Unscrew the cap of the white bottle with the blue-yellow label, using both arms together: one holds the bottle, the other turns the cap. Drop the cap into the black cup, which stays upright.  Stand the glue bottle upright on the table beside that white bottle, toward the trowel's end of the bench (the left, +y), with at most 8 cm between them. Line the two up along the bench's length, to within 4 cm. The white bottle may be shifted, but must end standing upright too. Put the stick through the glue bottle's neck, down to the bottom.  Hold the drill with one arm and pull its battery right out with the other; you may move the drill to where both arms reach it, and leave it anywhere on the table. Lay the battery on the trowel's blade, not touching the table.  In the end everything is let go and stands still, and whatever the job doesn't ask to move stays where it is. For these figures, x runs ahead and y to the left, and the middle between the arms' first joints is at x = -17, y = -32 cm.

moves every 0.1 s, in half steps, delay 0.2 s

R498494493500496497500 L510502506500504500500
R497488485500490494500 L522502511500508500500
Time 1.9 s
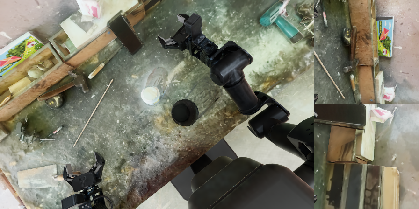C586 R500666340429528564567500574107e595662243 L424664213461526588592500540107e514650116

R492470467500478487500e540484549 L551508527501516498500e481474460
R489458454501470480500e547476571 L573510538503524500500e472466450
R488438443506460471500 L602522550500536500500
R483426428503452469500 L617524557501540498500
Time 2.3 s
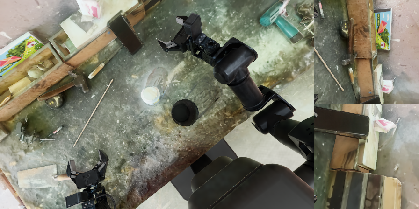C586 R499663333424536554556496583107e600659252 L432664218470524592595500531107e512648112

R482424425504448467500 L623522562503540497500
R483428428508448465500 L623520562503540497500e456492487
R483442428511452462500 L625518563503542497500e449500496
R481450429511452462500 L625518563503544500500
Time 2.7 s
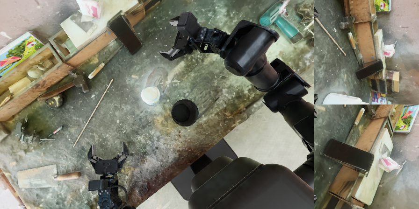C586 R497654318420554528526489596107e603650269 L452667228493523597600500507107e508645109

R483462433511456465500 L609516566503540500500
R487470444513462466500 L595516567504536498500
R487482444513464466500 L565512565504528498500
R486484449513466466500 L542512562503524500500
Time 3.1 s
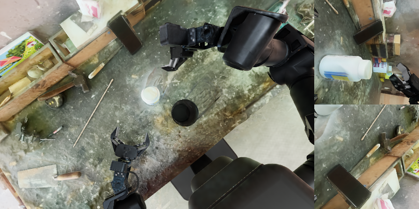C586 R494647303432573506489482598107e598632289 L475671240522522595598499478107e498648111

R486488446515464463500 L519506545502516501500
R486488446518462460500 L510504532502510501500
R483492436518458457500 L504502514
R483494433518456457500 L502502504
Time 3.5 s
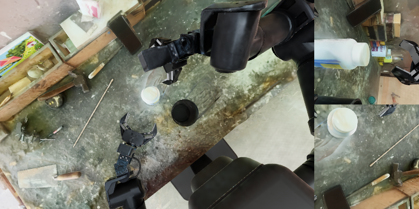C586 R492647289454588495459484590107e586610301 L483673250535520591593499464107e492653120

R482494438517460462500
R486496446517464465500
R489498457515472473500e423406467
R492498467512478479500e437420466
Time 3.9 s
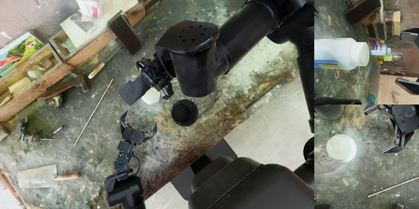C586 R490648274484598494432493573107e567588301 L483673251536520591593499463107e491654122

R489494485509486486500
R493498489506490490500
R498500496504496495500
hold
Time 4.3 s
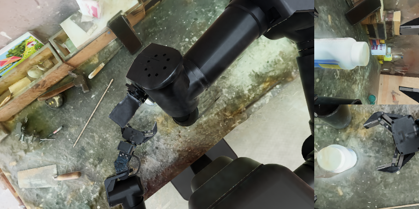C586 R489648267499600498421500562107e556575295 L483674251536520591593499463107e491654122

hold
hold
R500510503500500500471 L502502510
R499520504500500500471 L506504518
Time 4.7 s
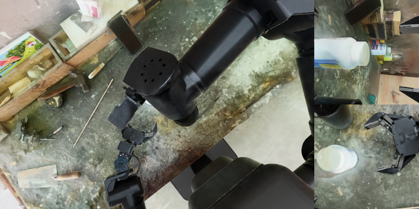C586 R489648267499600499421500561107e554574295 L483674251536520591593499463107e491654122

R502546507498500499478 L513508537
R502564510498500499495 L517514551
R505568507e496526502 L522514561
R505562504e493520499 L524514565
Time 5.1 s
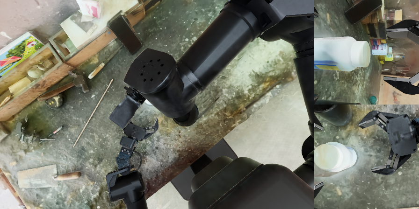C586 R488653268498600500421499561078e554577295 L485675256536520591593500463107e491656126

R503542503 L522512558
R503528500 L517510551
R500514497 L512506536
R501508498 L508502525e481502516
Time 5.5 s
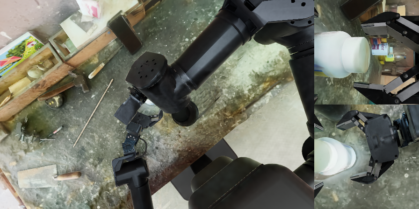C586 R489663269499600499421500561078e554581295 L489679267537520591593499463107e491660135

R501504498 L504500511e481498504
Re497494497
hold
hold
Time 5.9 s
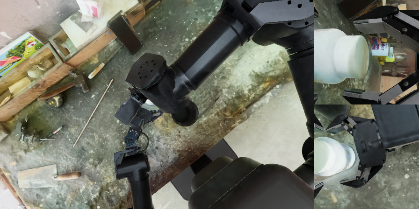C586 R489664269499600499421500561078e553582295 L490680271536520591593499463107e489661139

hold
hold
hold
hold
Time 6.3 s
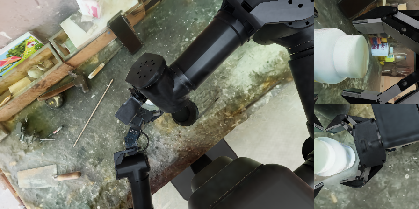C586 R489664269499600499421500561078e553581295 L490680271536520591593499463107e489661139

hold
hold
R500500500500500500460 L500500500500500500460
R500500500500500500460 L500500500500500500460
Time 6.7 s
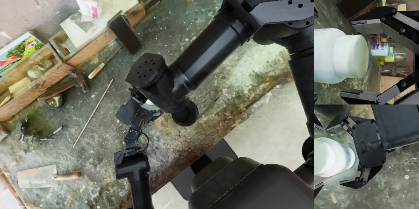C586 R489664269499600499421500561078e553581295 L490679271536520591593499463107e489661139

R500500500500500500460 L500500500500500500460
R500500500500500500460 L500500500500500500460
R500500500500500500460 L499500502500498500460
R500500500500500500460 L499500502500498500460
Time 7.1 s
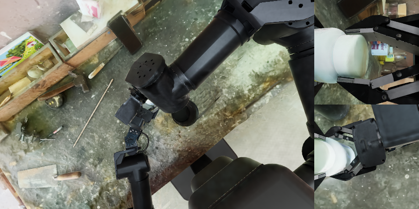C586 R489664269499600499421500561052e553581295 L490679271537520591593499463070e489661139

L500500500500500500460
L500500500
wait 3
R500500500500494500490
R500500500500488500490
R500500500500472500490 L500500500
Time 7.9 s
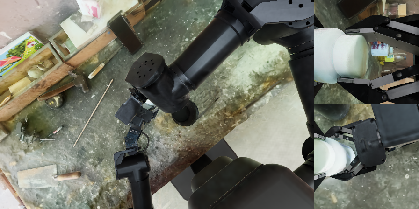C586 R489664269499600499420500560052e553580295 L490679272536520591593499463070e489661139

R500500500500458500490
R503500500502448501490
R503500500502444501490
R503500500501444498490
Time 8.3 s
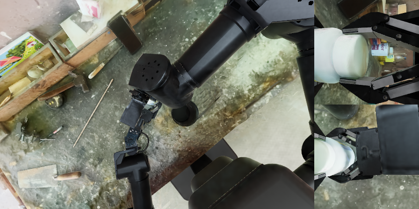C586 R488664269499600499407500536052e556575295 L490679272536520591593499463070e489661139

R504500498501444498490
R504500498500444500490
R506500500498446499490e518504510
R506500500498446499490e514510509
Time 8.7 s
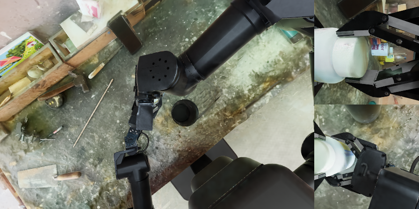C586 R488664269499600500400499501052e558571296 L490679271536520591593499463070e489661139

R503502500498448499490
R503502500498448499490 L496502499
R503500500498448499490 L497500500
R503500500500446497490 L497500500
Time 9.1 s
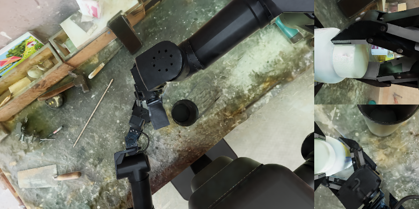C586 R488664270499600499410499457052e560571297 L491679271537520591593499463070e489661139

R503502500501446498490 L497500500
R503502500501446498490e488516498 L497500500
R506500500500446497490e486518498
R504502498498446499490
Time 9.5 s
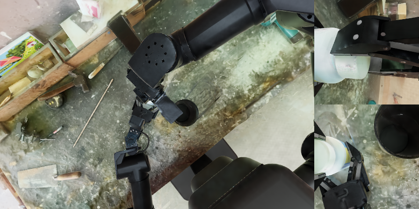C586 R488663270500600500434500425052e558572296 L491679271537520591593499463070e489661139

R503502500498444499490 L496500499
R503490500500460497490 L496500499
R504480501500474497490 L494500500
R503474500500486500490e503500503 L494500500
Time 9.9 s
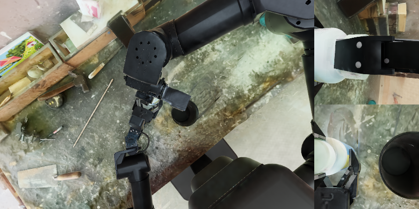C586 R488662270500600500464500407052e555573295 L491679271537520591593499463070e489661139

R503472500e509500505 L494500500
R502484501 L496500499
R502496501
R502500501500500500460
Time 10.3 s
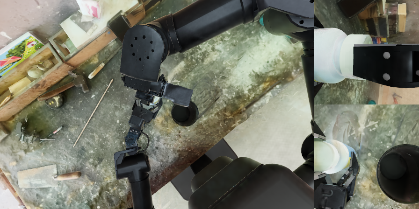C586 R489658270500600499470500405051e555573294 L491679272537520591593499463070e489661139

R500500503500502500460
R500500503500502500460
hold
R508492499499506502490
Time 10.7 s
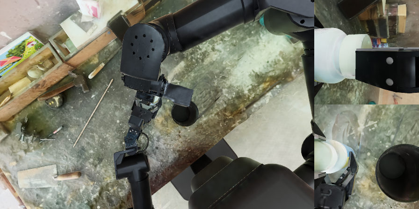C586 R489657269501600499470499405050e555572295 L490679271536520591593499463070e489661139

R515484494496512502490
R538476480490526505490
R560476467484538507490
R592490447477546509490 L495500503
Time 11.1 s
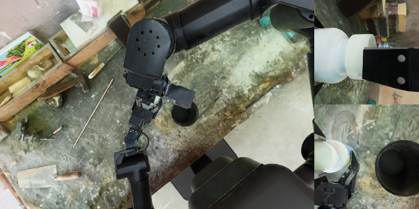C586 R490655269498600497462497408051e560572297 L491679271537520591593499462070e489661139

R600504446477552512490 L495500503
R602506442475554511490 L496500502
R595506444475552511490e643550508
R576518454479542509490e612554500
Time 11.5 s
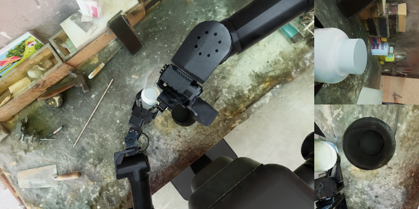C586 R506654260487598486433481428051e584573303 L491679271537520591593499463070e489661139

R558530460481534507490
R535528472488524505490
R525520479492514501490
R512510489496506499490
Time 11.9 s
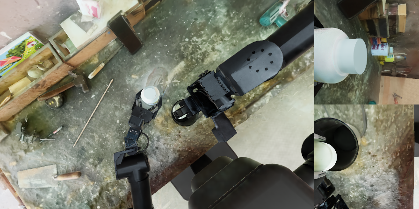C586 R519658252474594479417467455051e604581303 L490679271536520591593499463070e489661139

R504504495
hold
hold
hold
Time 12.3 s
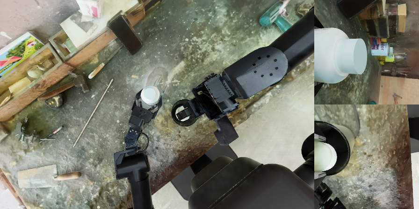C586 R521659250474594478416467457051e607583303 L490679271536520591593499463070e489661139

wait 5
R501500498500500500522 L500500500500500500538
R500500500500500500522 L500500500500500500538
R500500500500500500519 L502500501500500500534
R500500500500500500506 L502500501500500500516
hold
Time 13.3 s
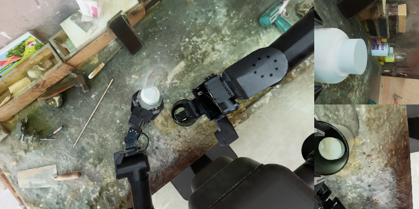C586 R521659250474594478416467457071e607583303 L490679272536520591593499463104e489661139

hold
hold
hold
hold
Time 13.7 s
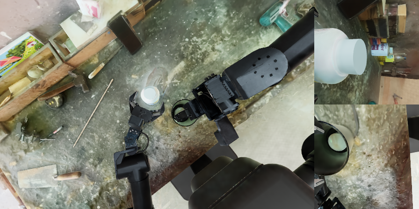C586 R521659250474594478416467457072e607583303 L490679272536520591593499463107e489661139

hold
R503490505496504502500 L496496489
R507478511492508501500 L492492478
R516454534482520503500 L480484449
R524438552475530505500 L471478429
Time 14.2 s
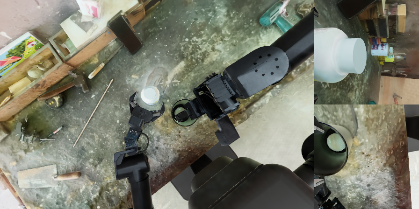C586 R522658250474593476415466460072e610583301 L490679271536520591593499463107e489660137

R548460585466542506500 L447474408499490502500
R571488605461546506500 L429472398500482500500
R586514615458550504500 L411476398500472500500
R592524611457548501500 L400482405497464500500
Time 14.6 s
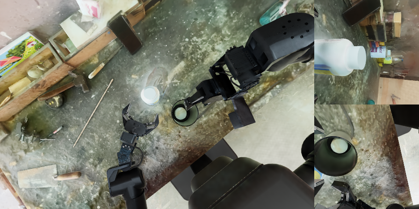C586 R529650260465586462411458486072e630586293 L482674256533519593594499467107e489655125

R596528610457548501500 L396484407497462500500
R594528608457548501500 L394484408499462502500
R600530605460550501500 L394484408499460502500
R602532602464552499500 L396482409500460500500
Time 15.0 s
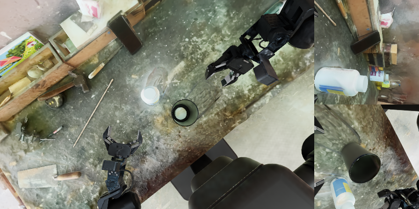C586 R547653281449571451414458528072e648592277 L462669238509519598600499491107e496647110

R606534595466558497500e523486470 L398482406500458500500
R608534592469560497500e519482474 L400484402497458500500
R618538581470562493500 L407484396497458500500
R617536575472564492500 L411486391499458502500
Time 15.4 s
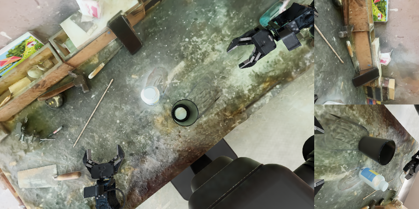C586 R566657302430557458434469568072e653593270 L442666221481519596598499519107e506641104

R614532570477566491500 L421490386500458500500e536460473
R612530566481566489500 L425492381500458500500e527454468
R610528559483566489500 L438502375497460500500
R608526555485566487500e518470457 L442502370497460500500
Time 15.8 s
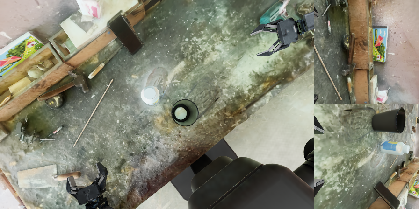C586 R588663318418555483471487595072e658590262 L424663199453519586588499548107e516636101

R606522551488566487500e514464462 L450504367498458499500e535458483
R606524542487564484500 L457502365497458500500e527452478
R605524539487566484500 L467512365496462499500
R603520542489566485500 L469510364498462499500
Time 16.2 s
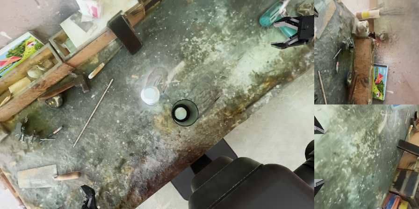C586 R612669331425563520525498597072e662585252 L412663171428519566567499574107e524628098

R594518540489560488500 L466508364500460500500e516472490
R586516538489554488500 L463506364499460502500e501470483
R568512531492544491500 L451514388496464499500
R555508525495534490500 L437514407498464499500
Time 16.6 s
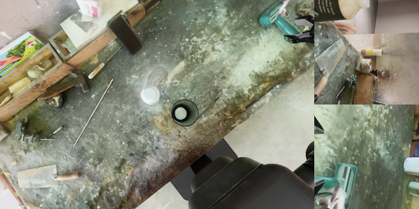C586 R631674340447572544565502576072e663582248 L405665144412519543544499590107e527624097

R538506517497522495500 L433506449502472501500e448514490
R522502514498514496500 L434506476500480503500e436510485
R510500506498506499500 L454506495499490502500
R499496504 L470504498500492500500
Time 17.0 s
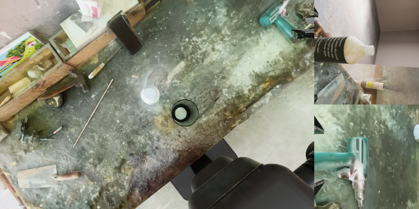C586 R639675343458576550577500564072e663582248 L394667131405520524524499597107e522625095

L487502500
L495498503e488494492
Le491490492
hold
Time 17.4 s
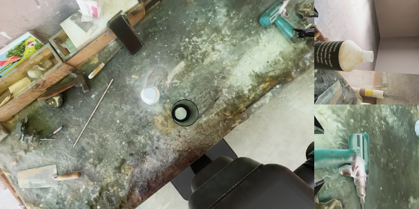C586 R640676344459576550578500562072e663582248 L389668130404520519520500598107e517627095

hold
hold
hold
R495508509500496500486 L487502502
R491516516500490500486 L474504506
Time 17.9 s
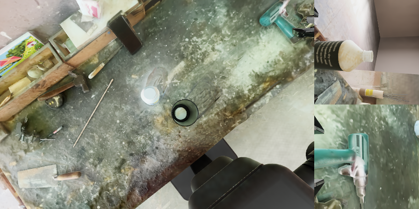C586 R640675344459576550578501562072e662582249 L389668131404520519520500598107e515626094

R483540523500486500490 L447508513
R481558529500486500500 L428512517
R482564521498492499500 L422510521
R486560514 L428510520
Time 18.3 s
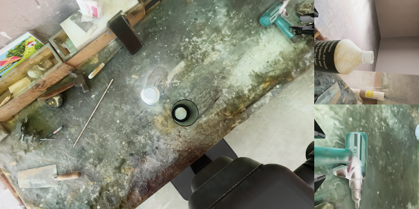C586 R638680348455576548573500568059e661585254 L382670132404521519520500598107e509628094

R492544506 L449506514
R497530500 L467504511
R500514500 L485502506
R501506498 L493500505
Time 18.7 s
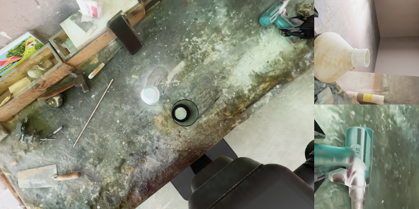C586 R635690351454576546572501570058e658589262 L370672134404520519520500598107e498633097

hold
hold
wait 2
R500500500500500500460 L500500500500502500460
R500500500500500500460 L500500500500502500460
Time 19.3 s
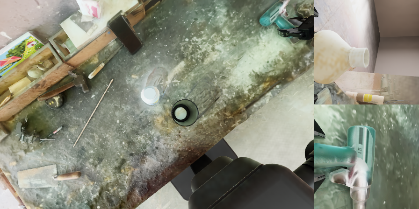C586 R635691351455576546572500570058e657590263 L368672135404520519520500598107e497634097

R500500500500500500460 L500498500500500500460
R500500500500500500460 L500498500500500500460
R500500500500500500460 L500498500500500500460
R500500500500500500460 L500498500500500500460
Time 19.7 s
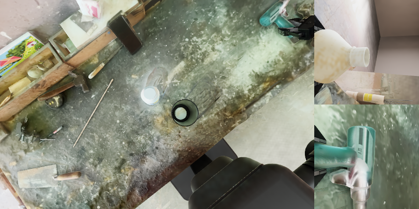C586 R635691351455576546572501570041e657590263 L368672135404520520520500598070e497633097

L500498500500500500460
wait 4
R498498499498500499490 L499488502
R494494498495502496490 L500476503
R482486493491504489490 L501442508500504503490
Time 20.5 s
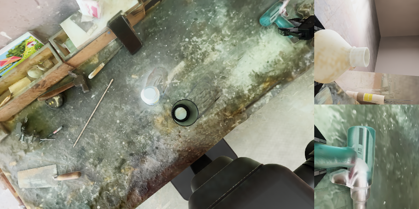C586 R635691351455576546572501570041e657590263 L368672135404521520520500598070e497633097

R474478491486506486490 L500416513500508503490
R453474487485508487490 L508400541500516503490
R438474487485510490490 L520398566500522503490
R416474484486512491490 L535432601499528504490
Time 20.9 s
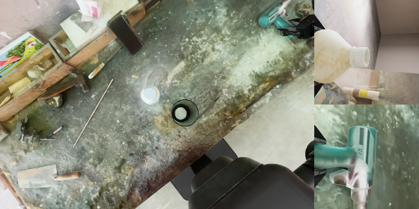C586 R633689349465584541576500565041e658587262 L369661137405521523524499597070e497628094

R405474485486514491490 L545466617499532504490
R395474482487514494490 L553492629500536500490
R394474486488514495490 L552494628500536500490e485508506
R398476487488514495490 L555494627500534500490e479512509
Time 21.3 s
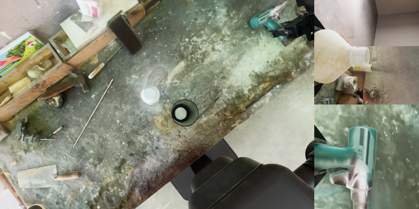C586 R621687344478591534584499555041e656586264 L377650157411520542543499590070e496623091

R401478490490514497490 L553490629502534501490
R401478490490514497490 L559490628502536501490
R405480488490514497490 L563496624502536501490
R403480488488516498490 L571498620502536501490
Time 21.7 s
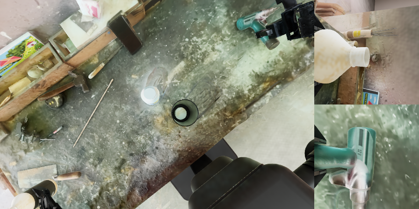C586 R603684340487595527590500543041e652588272 L388650182424521562563500577070e491624092

R400482489488518498490 L578498618502536501490
R395482488488518498490 L586500612502536501490e466516518
R391482486488518498490 L590504607502538501490e466520521
R391482486487518500490 L595506601503536500490
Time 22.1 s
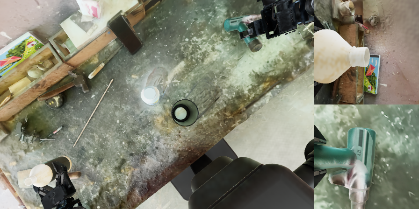C586 R586682336495598519596499529041e644590282 L402651205442521579580500559070e483624094

R391484486487518500490 L599506597503536500490
R391484486489520501490 L606508592503536500490
R389484485489520501490 L608510586502536501490
R391484484489520501490e438530534 L613512583502536501490
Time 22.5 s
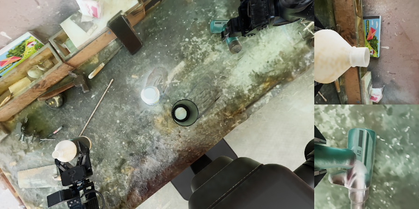C586 R567680333500600510599499512041e633593291 L421653224464521591593499537070e476627098

R389484485489520504490e436532530 L616512580503536500490e471532538
R389490480488520505490 L616512580503536500490e477540546
R395492479489520504490 L614510578503534500490
R389488482492520504490 L606512573504532501490
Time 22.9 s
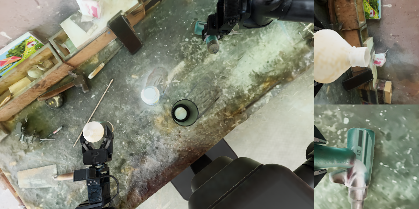C586 R547677330501600501600499495041e620598297 L444658239487522597599500513070e468630105

R389486482492520504490 L599518568503530500490
R401486484493516505490 L568534550503520500490
R412486486495514506490e442526506 L543544533503512500490
R438488492499510504490e462524502 L517546517
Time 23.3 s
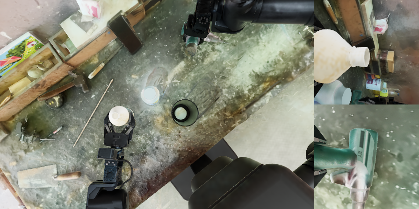C586 R528677327501600494598498478041e607601301 L464662252508521597600500492070e465639114

R455492491499506504490 L508534509
R478494495 L503518505
R485494496 L502512504
R490494497 L502502504
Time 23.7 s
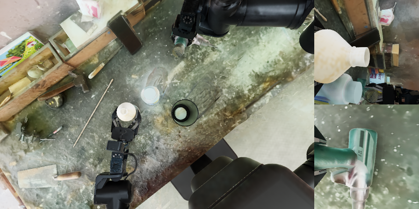C586 R519676326499600493596498471041e599605302 L467671255511521597599500488070e467643118

R491494498 L500498503e509508502
R491494498 L502494504
R491494498 L500494503
R491494498 L500494503
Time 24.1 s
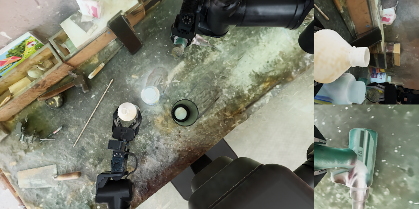C586 R518676326499600492596498471041e599605302 L468672255512521597599499488070e468644119

R493494499 L500494503
R497496500 L500494503
L500496503
hold
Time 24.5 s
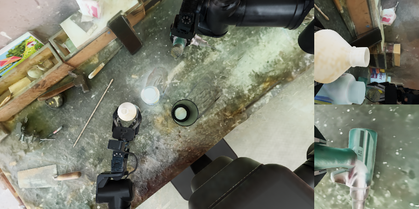C586 R517676325498600492596499471041e599605302 L468672255512521597599499488070e469644119

hold
hold
hold
L500500500500500500538
L500500500500500500538
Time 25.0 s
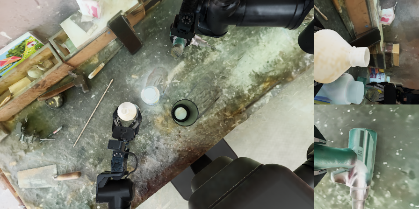C586 R517676325498600492596500472040e599605302 L468672255512520597599500488070e469645119

L501502498500500500534
L500506497498500499516
L500506497
L500506497
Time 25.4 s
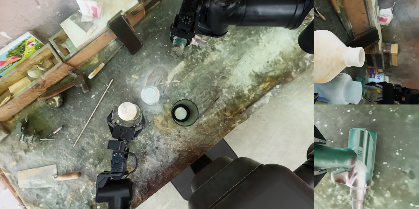C586 R517675325498600492596500472040e599605302 L468671256512519597599500488106e469645119

L500504497
hold
hold
hold
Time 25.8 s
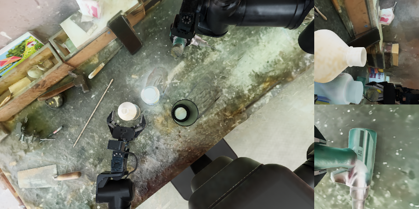C586 R517675325498600492596500472040e599605302 L468671255512520597599499488107e469644119

L500488500
L500474500
L502438501
L502414501
L503380505
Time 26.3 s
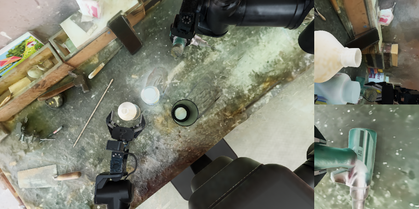C586 R517675325498600492596500472040e599605302 L468667255512521597599498489107e467643119

L506362508
L538382542498506506500
L567418572491508508500e468552630
L595452596489512507500e486566671
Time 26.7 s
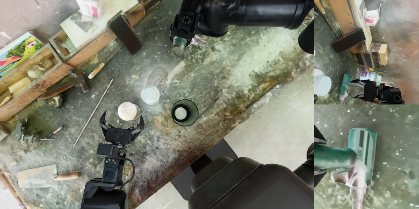C586 R517675325498600492596500472040e599605302 L469648257512523597599497489107e462641122

L604470603490514505500
L605500605489516504500
L604516603486516504500
L594532590486514504500
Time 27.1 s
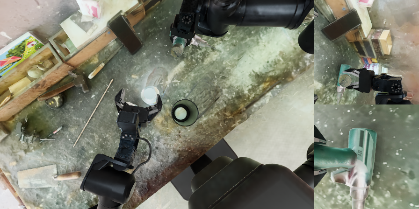C586 R517675325498600492596500472040e599605302 L486643274517534592598499483107e460651152

L587534584489512504500
L568536565489508504500
L558528552490508502500
L537516534493506502500
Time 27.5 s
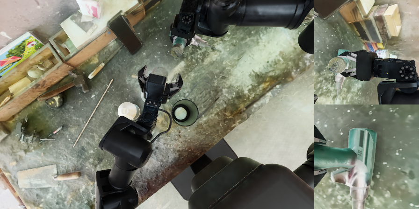C586 R517675325498600492596500472040e599605302 L503650291523543587597499475107e465652176

L526510522496504502500
L511502512
L506500505e489490507
Le487492502
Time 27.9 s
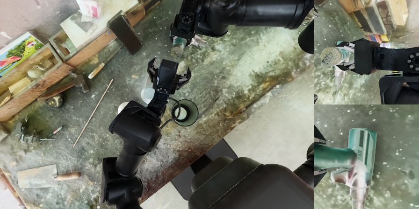C586 R517675325498600492596500472040e599605302 L510653298525548584596499472107e468651185

hold
hold
hold
hold
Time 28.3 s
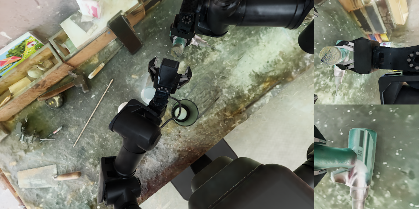C586 R517675325498600492596500472040e599605302 L510653298525548584596499472107e467650185

hold
L503508505500500500465
L507516514503500500465
L513534532506500500472
L516550543507500498490
L518548544e500492518
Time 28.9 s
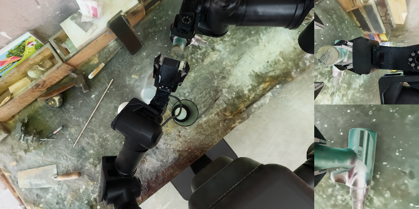C586 R517675325498600492596500472040e599605302 L511656302525545586596500472073e467650186

L519538542e501486530
L512520536
L509512523
L504504511
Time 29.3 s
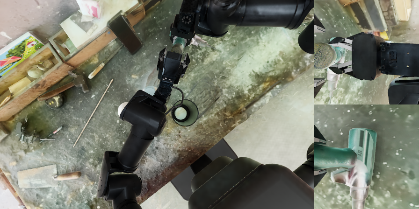C586 R517675325498600492596500472040e599605302 L514663309526544586596499472073e468649189

L502500504
hold
hold
L503502503500500500460
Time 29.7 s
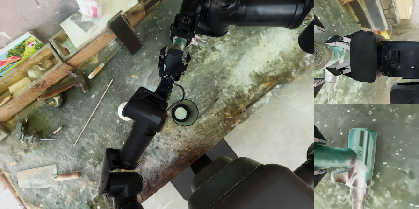C586 R517675325498600492596500472040e599605302 L514664311526544586596500472073e469648191

L503504503500500500460
L502502501500500500460
L500502500500500500460e492494501
L500502500500500500460e492494501
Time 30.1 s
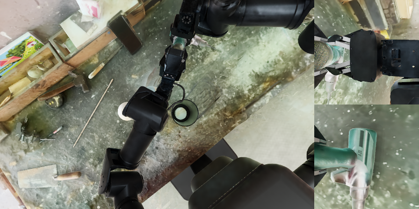C586 R517675325498600493596500472040e599605302 L515664312526544586596500472042e469648191

L500502500500500500460
L500502500500500500460
hold
L500500497
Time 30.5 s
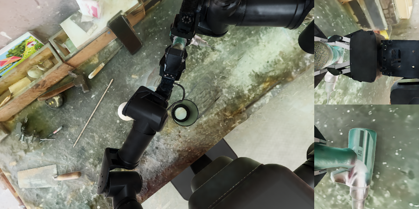C586 R517675325498600493596500471040e599605302 L515664312526543586596500472042e468648191

L498496493
L496492489
L496488486
R503502505 L497478479e472488492
R505502510 L495470472e468486489
R510504516 L497468476
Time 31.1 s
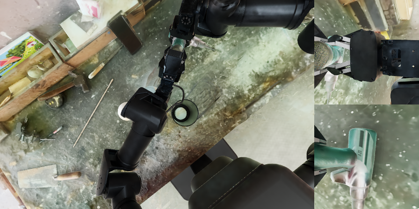C586 R516675323497600491596500473040e598605302 L514664310525544586596500472042e467648190

R512506513 L497474485
R510508503 L494484495
R509508502 L496490499
R507506501 L499494502
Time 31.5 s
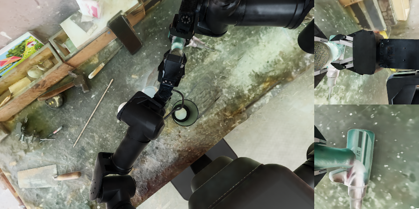C586 R516674325497600493596501472040e598605302 L513660305526544586596500471042e463646188

R507506501 L499494502
R507506501 L499494502
R507506501 L499494502
R507506501 L499494502
R506506500 L499496502
R506506500
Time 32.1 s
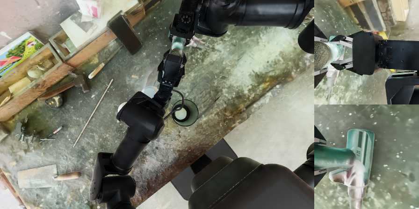C586 R516674325497600493596501472040e599605302 L513659305526544586596500472042e463646188

R506506500
R506506500
R506506500 L495488496498498499490
R506506500 L492478491497496497490
R506506500 L484452481495490496490
R506506500 L482432472493486496490
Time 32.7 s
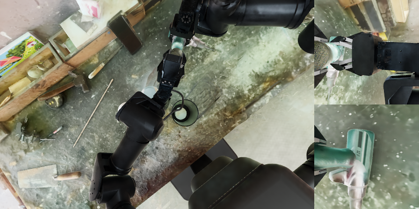C586 R516674325497600493596501472040e599605302 L512657304524545586596499473042e463646188

R506506500 L462416455490482494490e504496511
R507504498503500497490 L441414443489476491490e501496508
R505504497508498496490 L411442432488474492490
R505504494510496495490e505510497 L403472426488474492490
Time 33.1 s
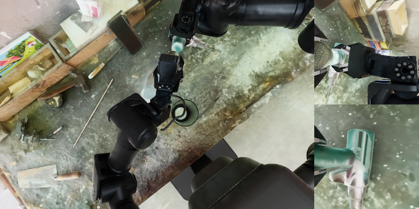C586 R516674325497600493596501472040e599605302 L507645296517551584599494484042e463646189

R503504490514494496490e504508498 L391496421485474493490
R500506484517494496490 L392502420485476493490e431480421
R498510480521492494490 L390504420487474494490e420468409
R499512483524490494490 L389504417485474496490
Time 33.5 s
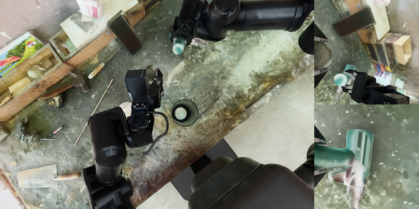C586 R517675325501600503596500474040e599606302 L488639281505558581599487503042e459646182

R500516482525490495490 L394506415484476494490
R500518482525490495490 L391508416484474494490
R501522480524490494490e489490504 L392512417485474496490e454448393
R501524480525490495490e483488504 L394516415485474496490e458440389
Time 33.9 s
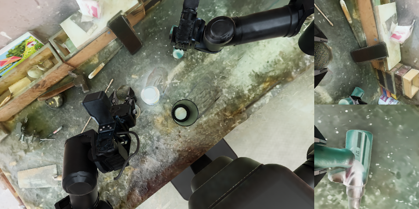C586 R518677323504598521598501479040e599606302 L466639265495566575596484521042e446639163

R505522488526490494490 L393520412484474494490
R503522487525490495490 L395524414484474491490
R502522486524492497490 L392530414482474493490
R500522484521492497490 L395532414482474493490e496444418
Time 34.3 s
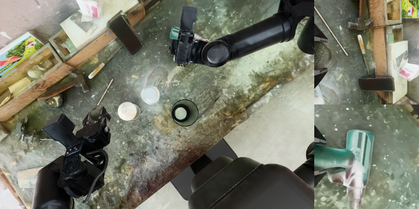C586 R519682321506590542599501485040e596606302 L443642246485575565589482542042e439628141

R500520487515494497490e471494504 L398536414482474493490e501446425
R499518489513498498490e466488506 L396540412482474493490
R500510494508498496490 L399546412484474491490
R498506496505498497490 L402548412484474491490
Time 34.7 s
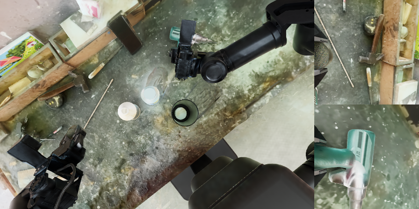C586 R519686320506584554599501488040e593607302 L422648230478582553579484559042e439619128

R497502497 L402550412482474493490
Re482480506 L403552413484474491490
Re482474506 L404554416484474491490
L404554416484474491490e492470494
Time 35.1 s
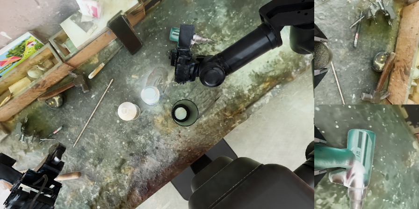C586 R519686319507583556599500488040e590607302 L405655215475588541568486572042e440615122

R496496499 L406554416485474493490e487466500
R496498499 L403552413484474494490
Re481474504 L406554416482474493490
Re478468505 L407550418484474491490
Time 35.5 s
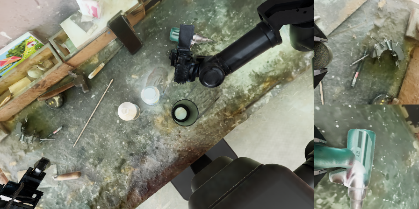C586 R519687319507583556599499489040e588604303 L383667197473593525552492585042e438610123

L419550434488478492490
L430552446492482494490
L455554467497490495490
Re482472503 L473552482
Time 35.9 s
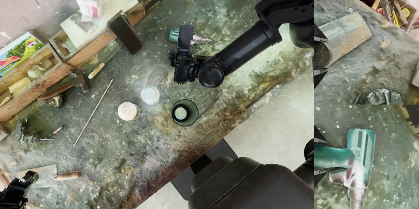C586 R519687319507583556599499489040e586601303 L367677183474596512539499592042e435611130

Re479470503 L491540492
L498530493
L498516496
L503508497
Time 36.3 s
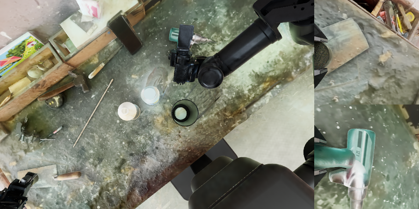C586 R518686319506583556599500489040e584598304 L362686180475596511537499593042e433613135

L501504498
L503504497
L503504497
L503504497
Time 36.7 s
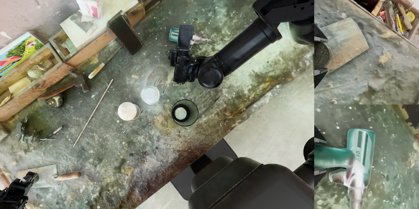C586 R518686319506583556599500489040e584598304 L361687179475596511537499593042e433613136

L503504497
L501502498
hold
hold
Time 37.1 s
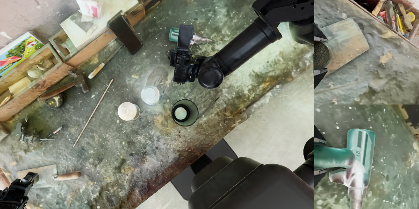C586 R518686319506583556599500489040e583598304 L362687179476596511537499593042e433613136

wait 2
L500506500
L500512500
L501510498
L501512498
L501514498
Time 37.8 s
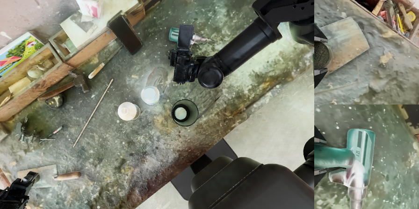C586 R518686319506583556599500489040e583598304 L362688179476596511537499593042e433614136

L501510498
L501510498
L500514500
L502516501
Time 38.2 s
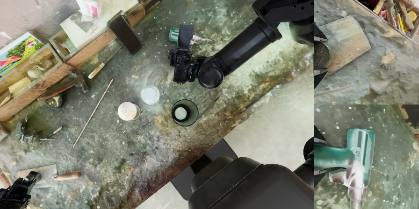C586 R518686319506583556599500489040e583598304 L362690179476596511537499593042e433614136

L500500500
L500500500500500500490
hold
hold
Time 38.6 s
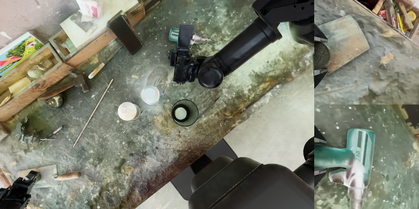C586 R518686319506583556599500489040e583598304 L361690179475596511536499593042e433614137

hold
hold
R501500498500500500525 L500502500500500500521
R501500498500500500525 L500502500500500500521
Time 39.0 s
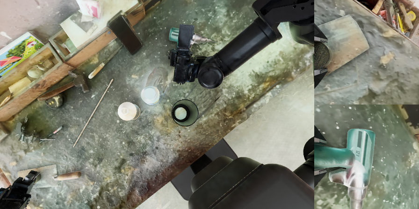C586 R518686319506583556599500489040e583598304 L361690180475596511536499593042e433614137

R501500498500500500522 L501500498500500500519
R501500498500500500506 L501500498500500500506
hold
hold
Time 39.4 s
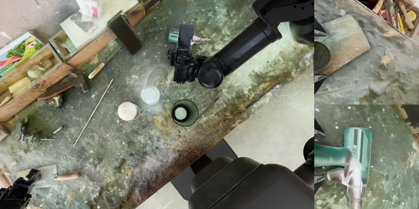C586 R518686319506582556599500489063e583598304 L361691179475596511537498593061e433614137

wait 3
R500490497 L500488500
R500478494 L502476501
R496446489 L503448503
R496422486 L505426507500504500500
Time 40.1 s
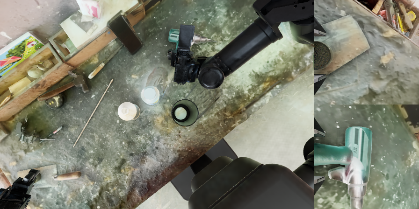C586 R519685319507583556599500489063e584596304 L361689179475596511536498593061e433614136

R516400506500486503500e556416505 L526430538497522500500
R543392526500472503500e608404497 L551446569493540499500
R567404551503470503500 L567472591493550496500
R572424561503468505500 L571490596494552498500e489490532
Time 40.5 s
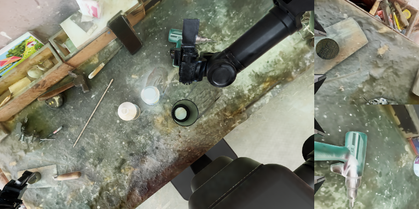C586 R523669318502583555600498499063e595586303 L367676185478597511549501587061e432610136

R567446554502474504500 L572496595493554499500e489488535
R556456545502482504500 L571496586488554498500
R532468530502488504500 L573496593491554498500
R520478522502494501500 L572496595491554498500
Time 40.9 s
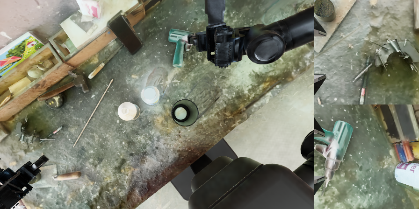C586 R535659326490583555598499519063e619579298 L380675201484598513575503566061e430609142

R508488512 L571498589490554499500
R502494507 L569498589490556499500
R499498504 L570502591490556499500
L572504592490554499500
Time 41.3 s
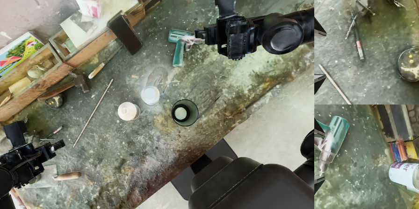C586 R539655329487583555597500523063e627579295 L397675221493599512596504529061e428604155

L576506590491554498500
L573508588490554499500
L570510585489554501500e510456587
L568510586490554499500e516456589
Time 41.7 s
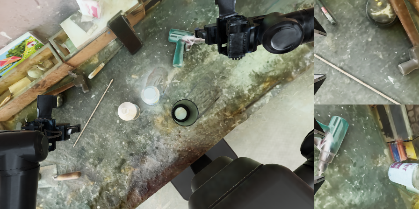C586 R539655329487583555597500523063e627579294 L410676237498600509600502496061e427600168

L555514575490548502500
L551522569492544501500
L539538546494528500500
L522548527497512503500
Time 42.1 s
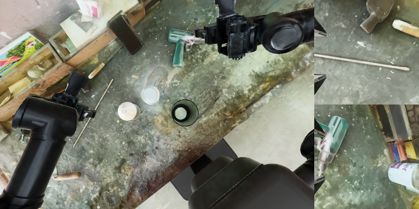C586 R539655329487583555597500523063e627579294 L424679254502600503592500460061e431595184

L511544509
L509534502
L502516501
L500506500
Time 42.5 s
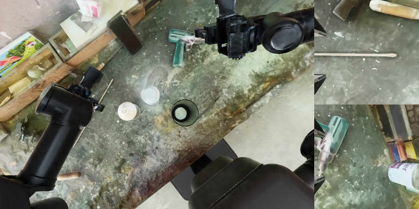C586 R539655329487583555597500523063e627579294 L429686260501600501588500452061e434597192

hold
hold
hold
L500508500499500502465
L500514500499500502465
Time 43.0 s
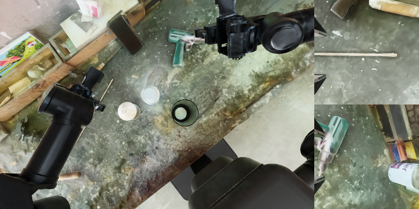C586 R539655329487583555597500523063e627579294 L429687260501600501588500452061e434598192

L501512498498500499475
L498512499498500499492
L498514499
L500512497
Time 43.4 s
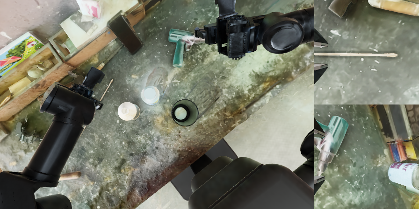C586 R539655329487583555597500523063e627579294 L429689260501600501588499452028e435599193

L500514497
L500514500
L501512498
L500510500
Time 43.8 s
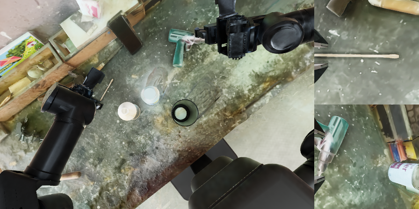C586 R539655329487583555597500523063e627579294 L428691260501600501588499452027e435600193

L498512499
L500512497
L500512497
L500512500
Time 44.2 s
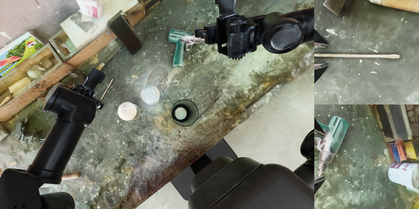C586 R539655329487583555597500523063e627579294 L429693260501600501588499452027e436601194

L500514500
L500500500
L500500500
hold
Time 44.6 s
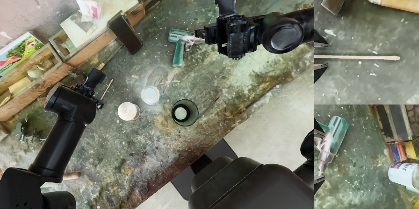C586 R539655329487583555597500523063e627579294 L428694261501600501588499452027e436601194

hold
hold
hold
L500502500500500500474
L500500500500500500474
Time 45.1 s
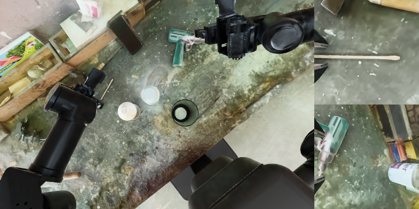C586 R539655329487583555597500523063e627579294 L428694261501600500588499452027e436601194

L501502498500500500484
hold
hold
hold
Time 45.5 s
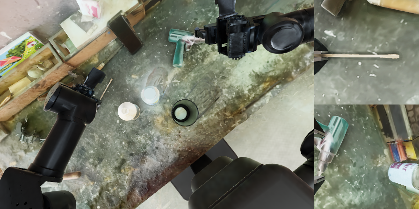C586 R539655329487583555597500523063e627579294 L428694261501600501588500452005e436601194

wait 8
L503490497
L504478498
L512446508508500496496
L523422517515500492496
L530390523524502487496
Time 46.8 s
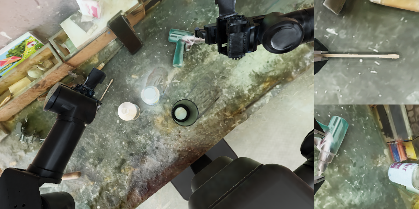C586 R539655329487583555597500523063e627579294 L429691260502600501588499452005e435600193

L536372523529502485496
L531360519533502483496
L533360517534502482496
L529360512534502482496
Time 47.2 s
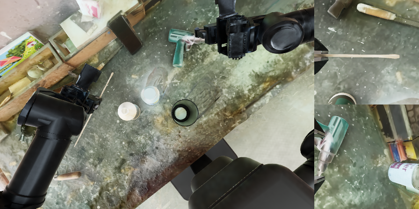C586 R539655329487583555597500523063e627579294 L438668263514597518587497450005e430592181

L531358510535502483496
L532358506535502483496e490496434
L533358504537502481496e492502438
L538364498538502477496
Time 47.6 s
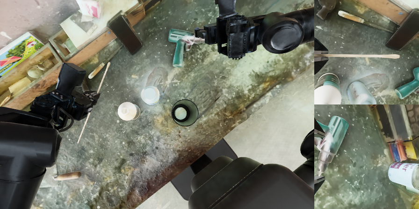C586 R539655329487583555597500523063e627579294 L444644264526589537586496449005e426587169

L534364494539502478496
L536364488541502477496
L537366484543502476496
L534378479545502475496e508520426
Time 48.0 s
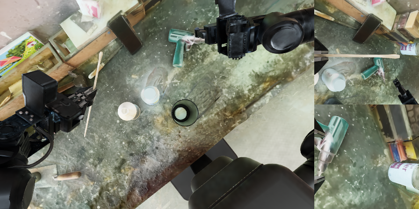C586 R539655329487583555597500523063e627579294 L453614263543568560584495445005e426588155

L535390474545502475496e513524422
L533414467544502472496
L528434461544502472496
L519468459538500474496
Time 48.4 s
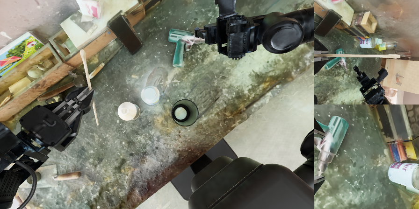C586 R539655329487583555597500523063e627579294 L462590259555535576581498442005e428590139

L515492460533502476496
L513516469524502481496
L512534479517500486496
L515532492509500492496
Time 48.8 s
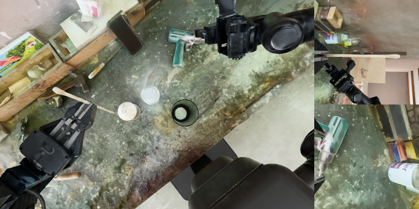C586 R539655329487583555597500523063e627579294 L465585251559504580580501441005e433590124

L514530502
L509512502
L506502500
hold
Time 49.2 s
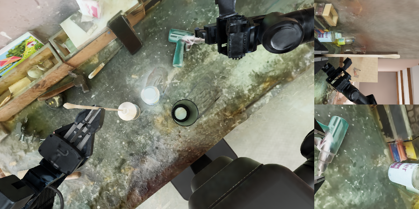C586 R539655329487583555597500523063e627579294 L467590251559499581581500441005e435591122

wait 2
L498508499
L498516499
L498528499
L498534499
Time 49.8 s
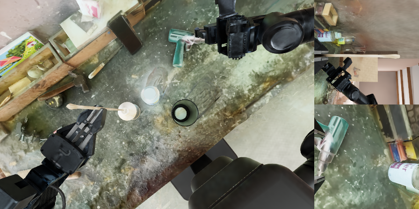C586 R539655329487583555597500523063e627579294 L467590251559498580580501441005e435591122

L497550500
L497564500
L499588502
L499604502
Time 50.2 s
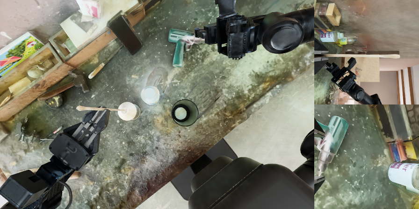C586 R539655329487583555597500523063e627579294 L467598250559498580580502441005e435593122

L500612500
L500612500
L499598502
L499584502
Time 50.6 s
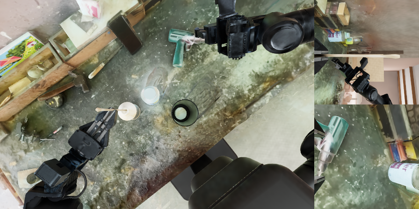C586 R539655329487583555597500523063e627579294 L467617251560498580580502440005e434599124

L499560502
L500546500
L500530500
L500522500
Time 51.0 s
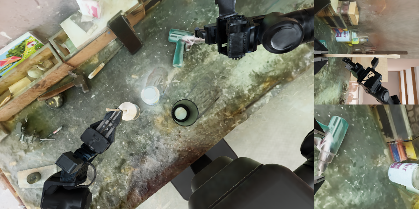C586 R539655329487583555597500523063e627579294 L467632251559498580580501441005e434605127

L499510502
L499504502e505510497
Le504510495
hold
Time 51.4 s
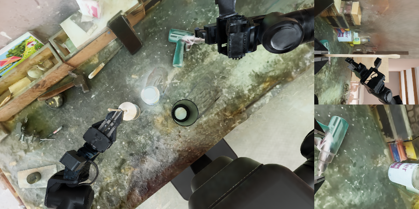C586 R539655329487583555597500523063e627579294 L467635251559499580580500441005e434607128

hold
hold
hold
L500500500500500500540
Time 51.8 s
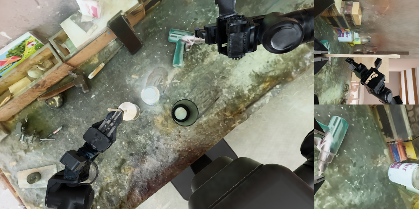C586 R539655329487583555597500523063e627579294 L467635251559499581581500441005e435608128

L500500500500500500540
L500500500500500500538
L500500500500500500519
L500500500500500500507
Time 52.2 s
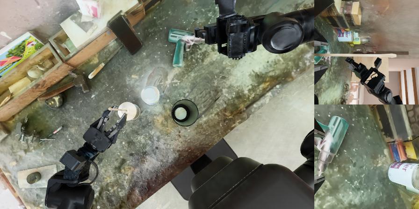C586 R539655329487583555597500523063e627579294 L467635251559498581581500441037e435608128

hold
hold
hold
hold
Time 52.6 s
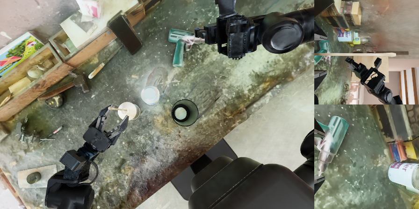C586 R539655329487583555597500523063e627579294 L467635251559498581581500441050e435608127

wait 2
L492500488
L484498479
L464496456
L451494437
L448498435
L454498443
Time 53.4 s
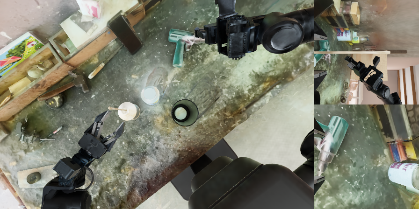C586 R539655329487583555597500523063e627579294 L462633243560498580580501440050e436603123

L467500459
L478502473
L489504488
L494502495
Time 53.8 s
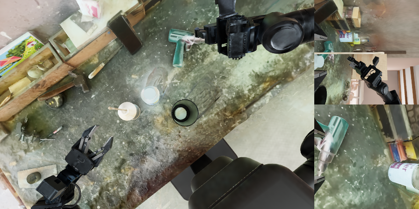C586 R539655329487583555597500523063e627579294 L456632235560498580580501440050e437597119

L497502497
hold
hold
hold
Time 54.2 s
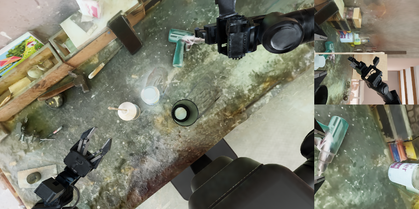C586 R539655329487583555597500523063e627579294 L455633234560498580580501440050e437596118

hold
hold
hold
hold
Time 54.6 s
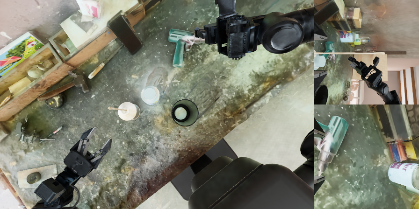C586 R539655329487583555597500523063e627579294 L455633234559498580580500441050e437596118

hold
hold
hold
hold
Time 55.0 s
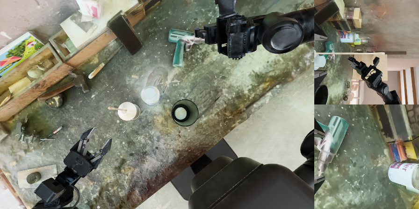C586 R539655329487583555597500523063e627579294 L455633233559498580580500441050e437596118

hold
hold
hold
hold
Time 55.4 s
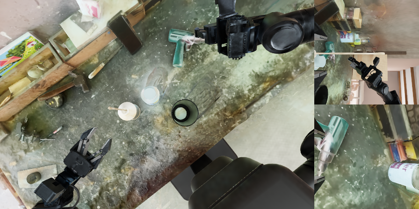C586 R539655329487583555597500523063e627579294 L455633233559498580580500441050e437596118

done
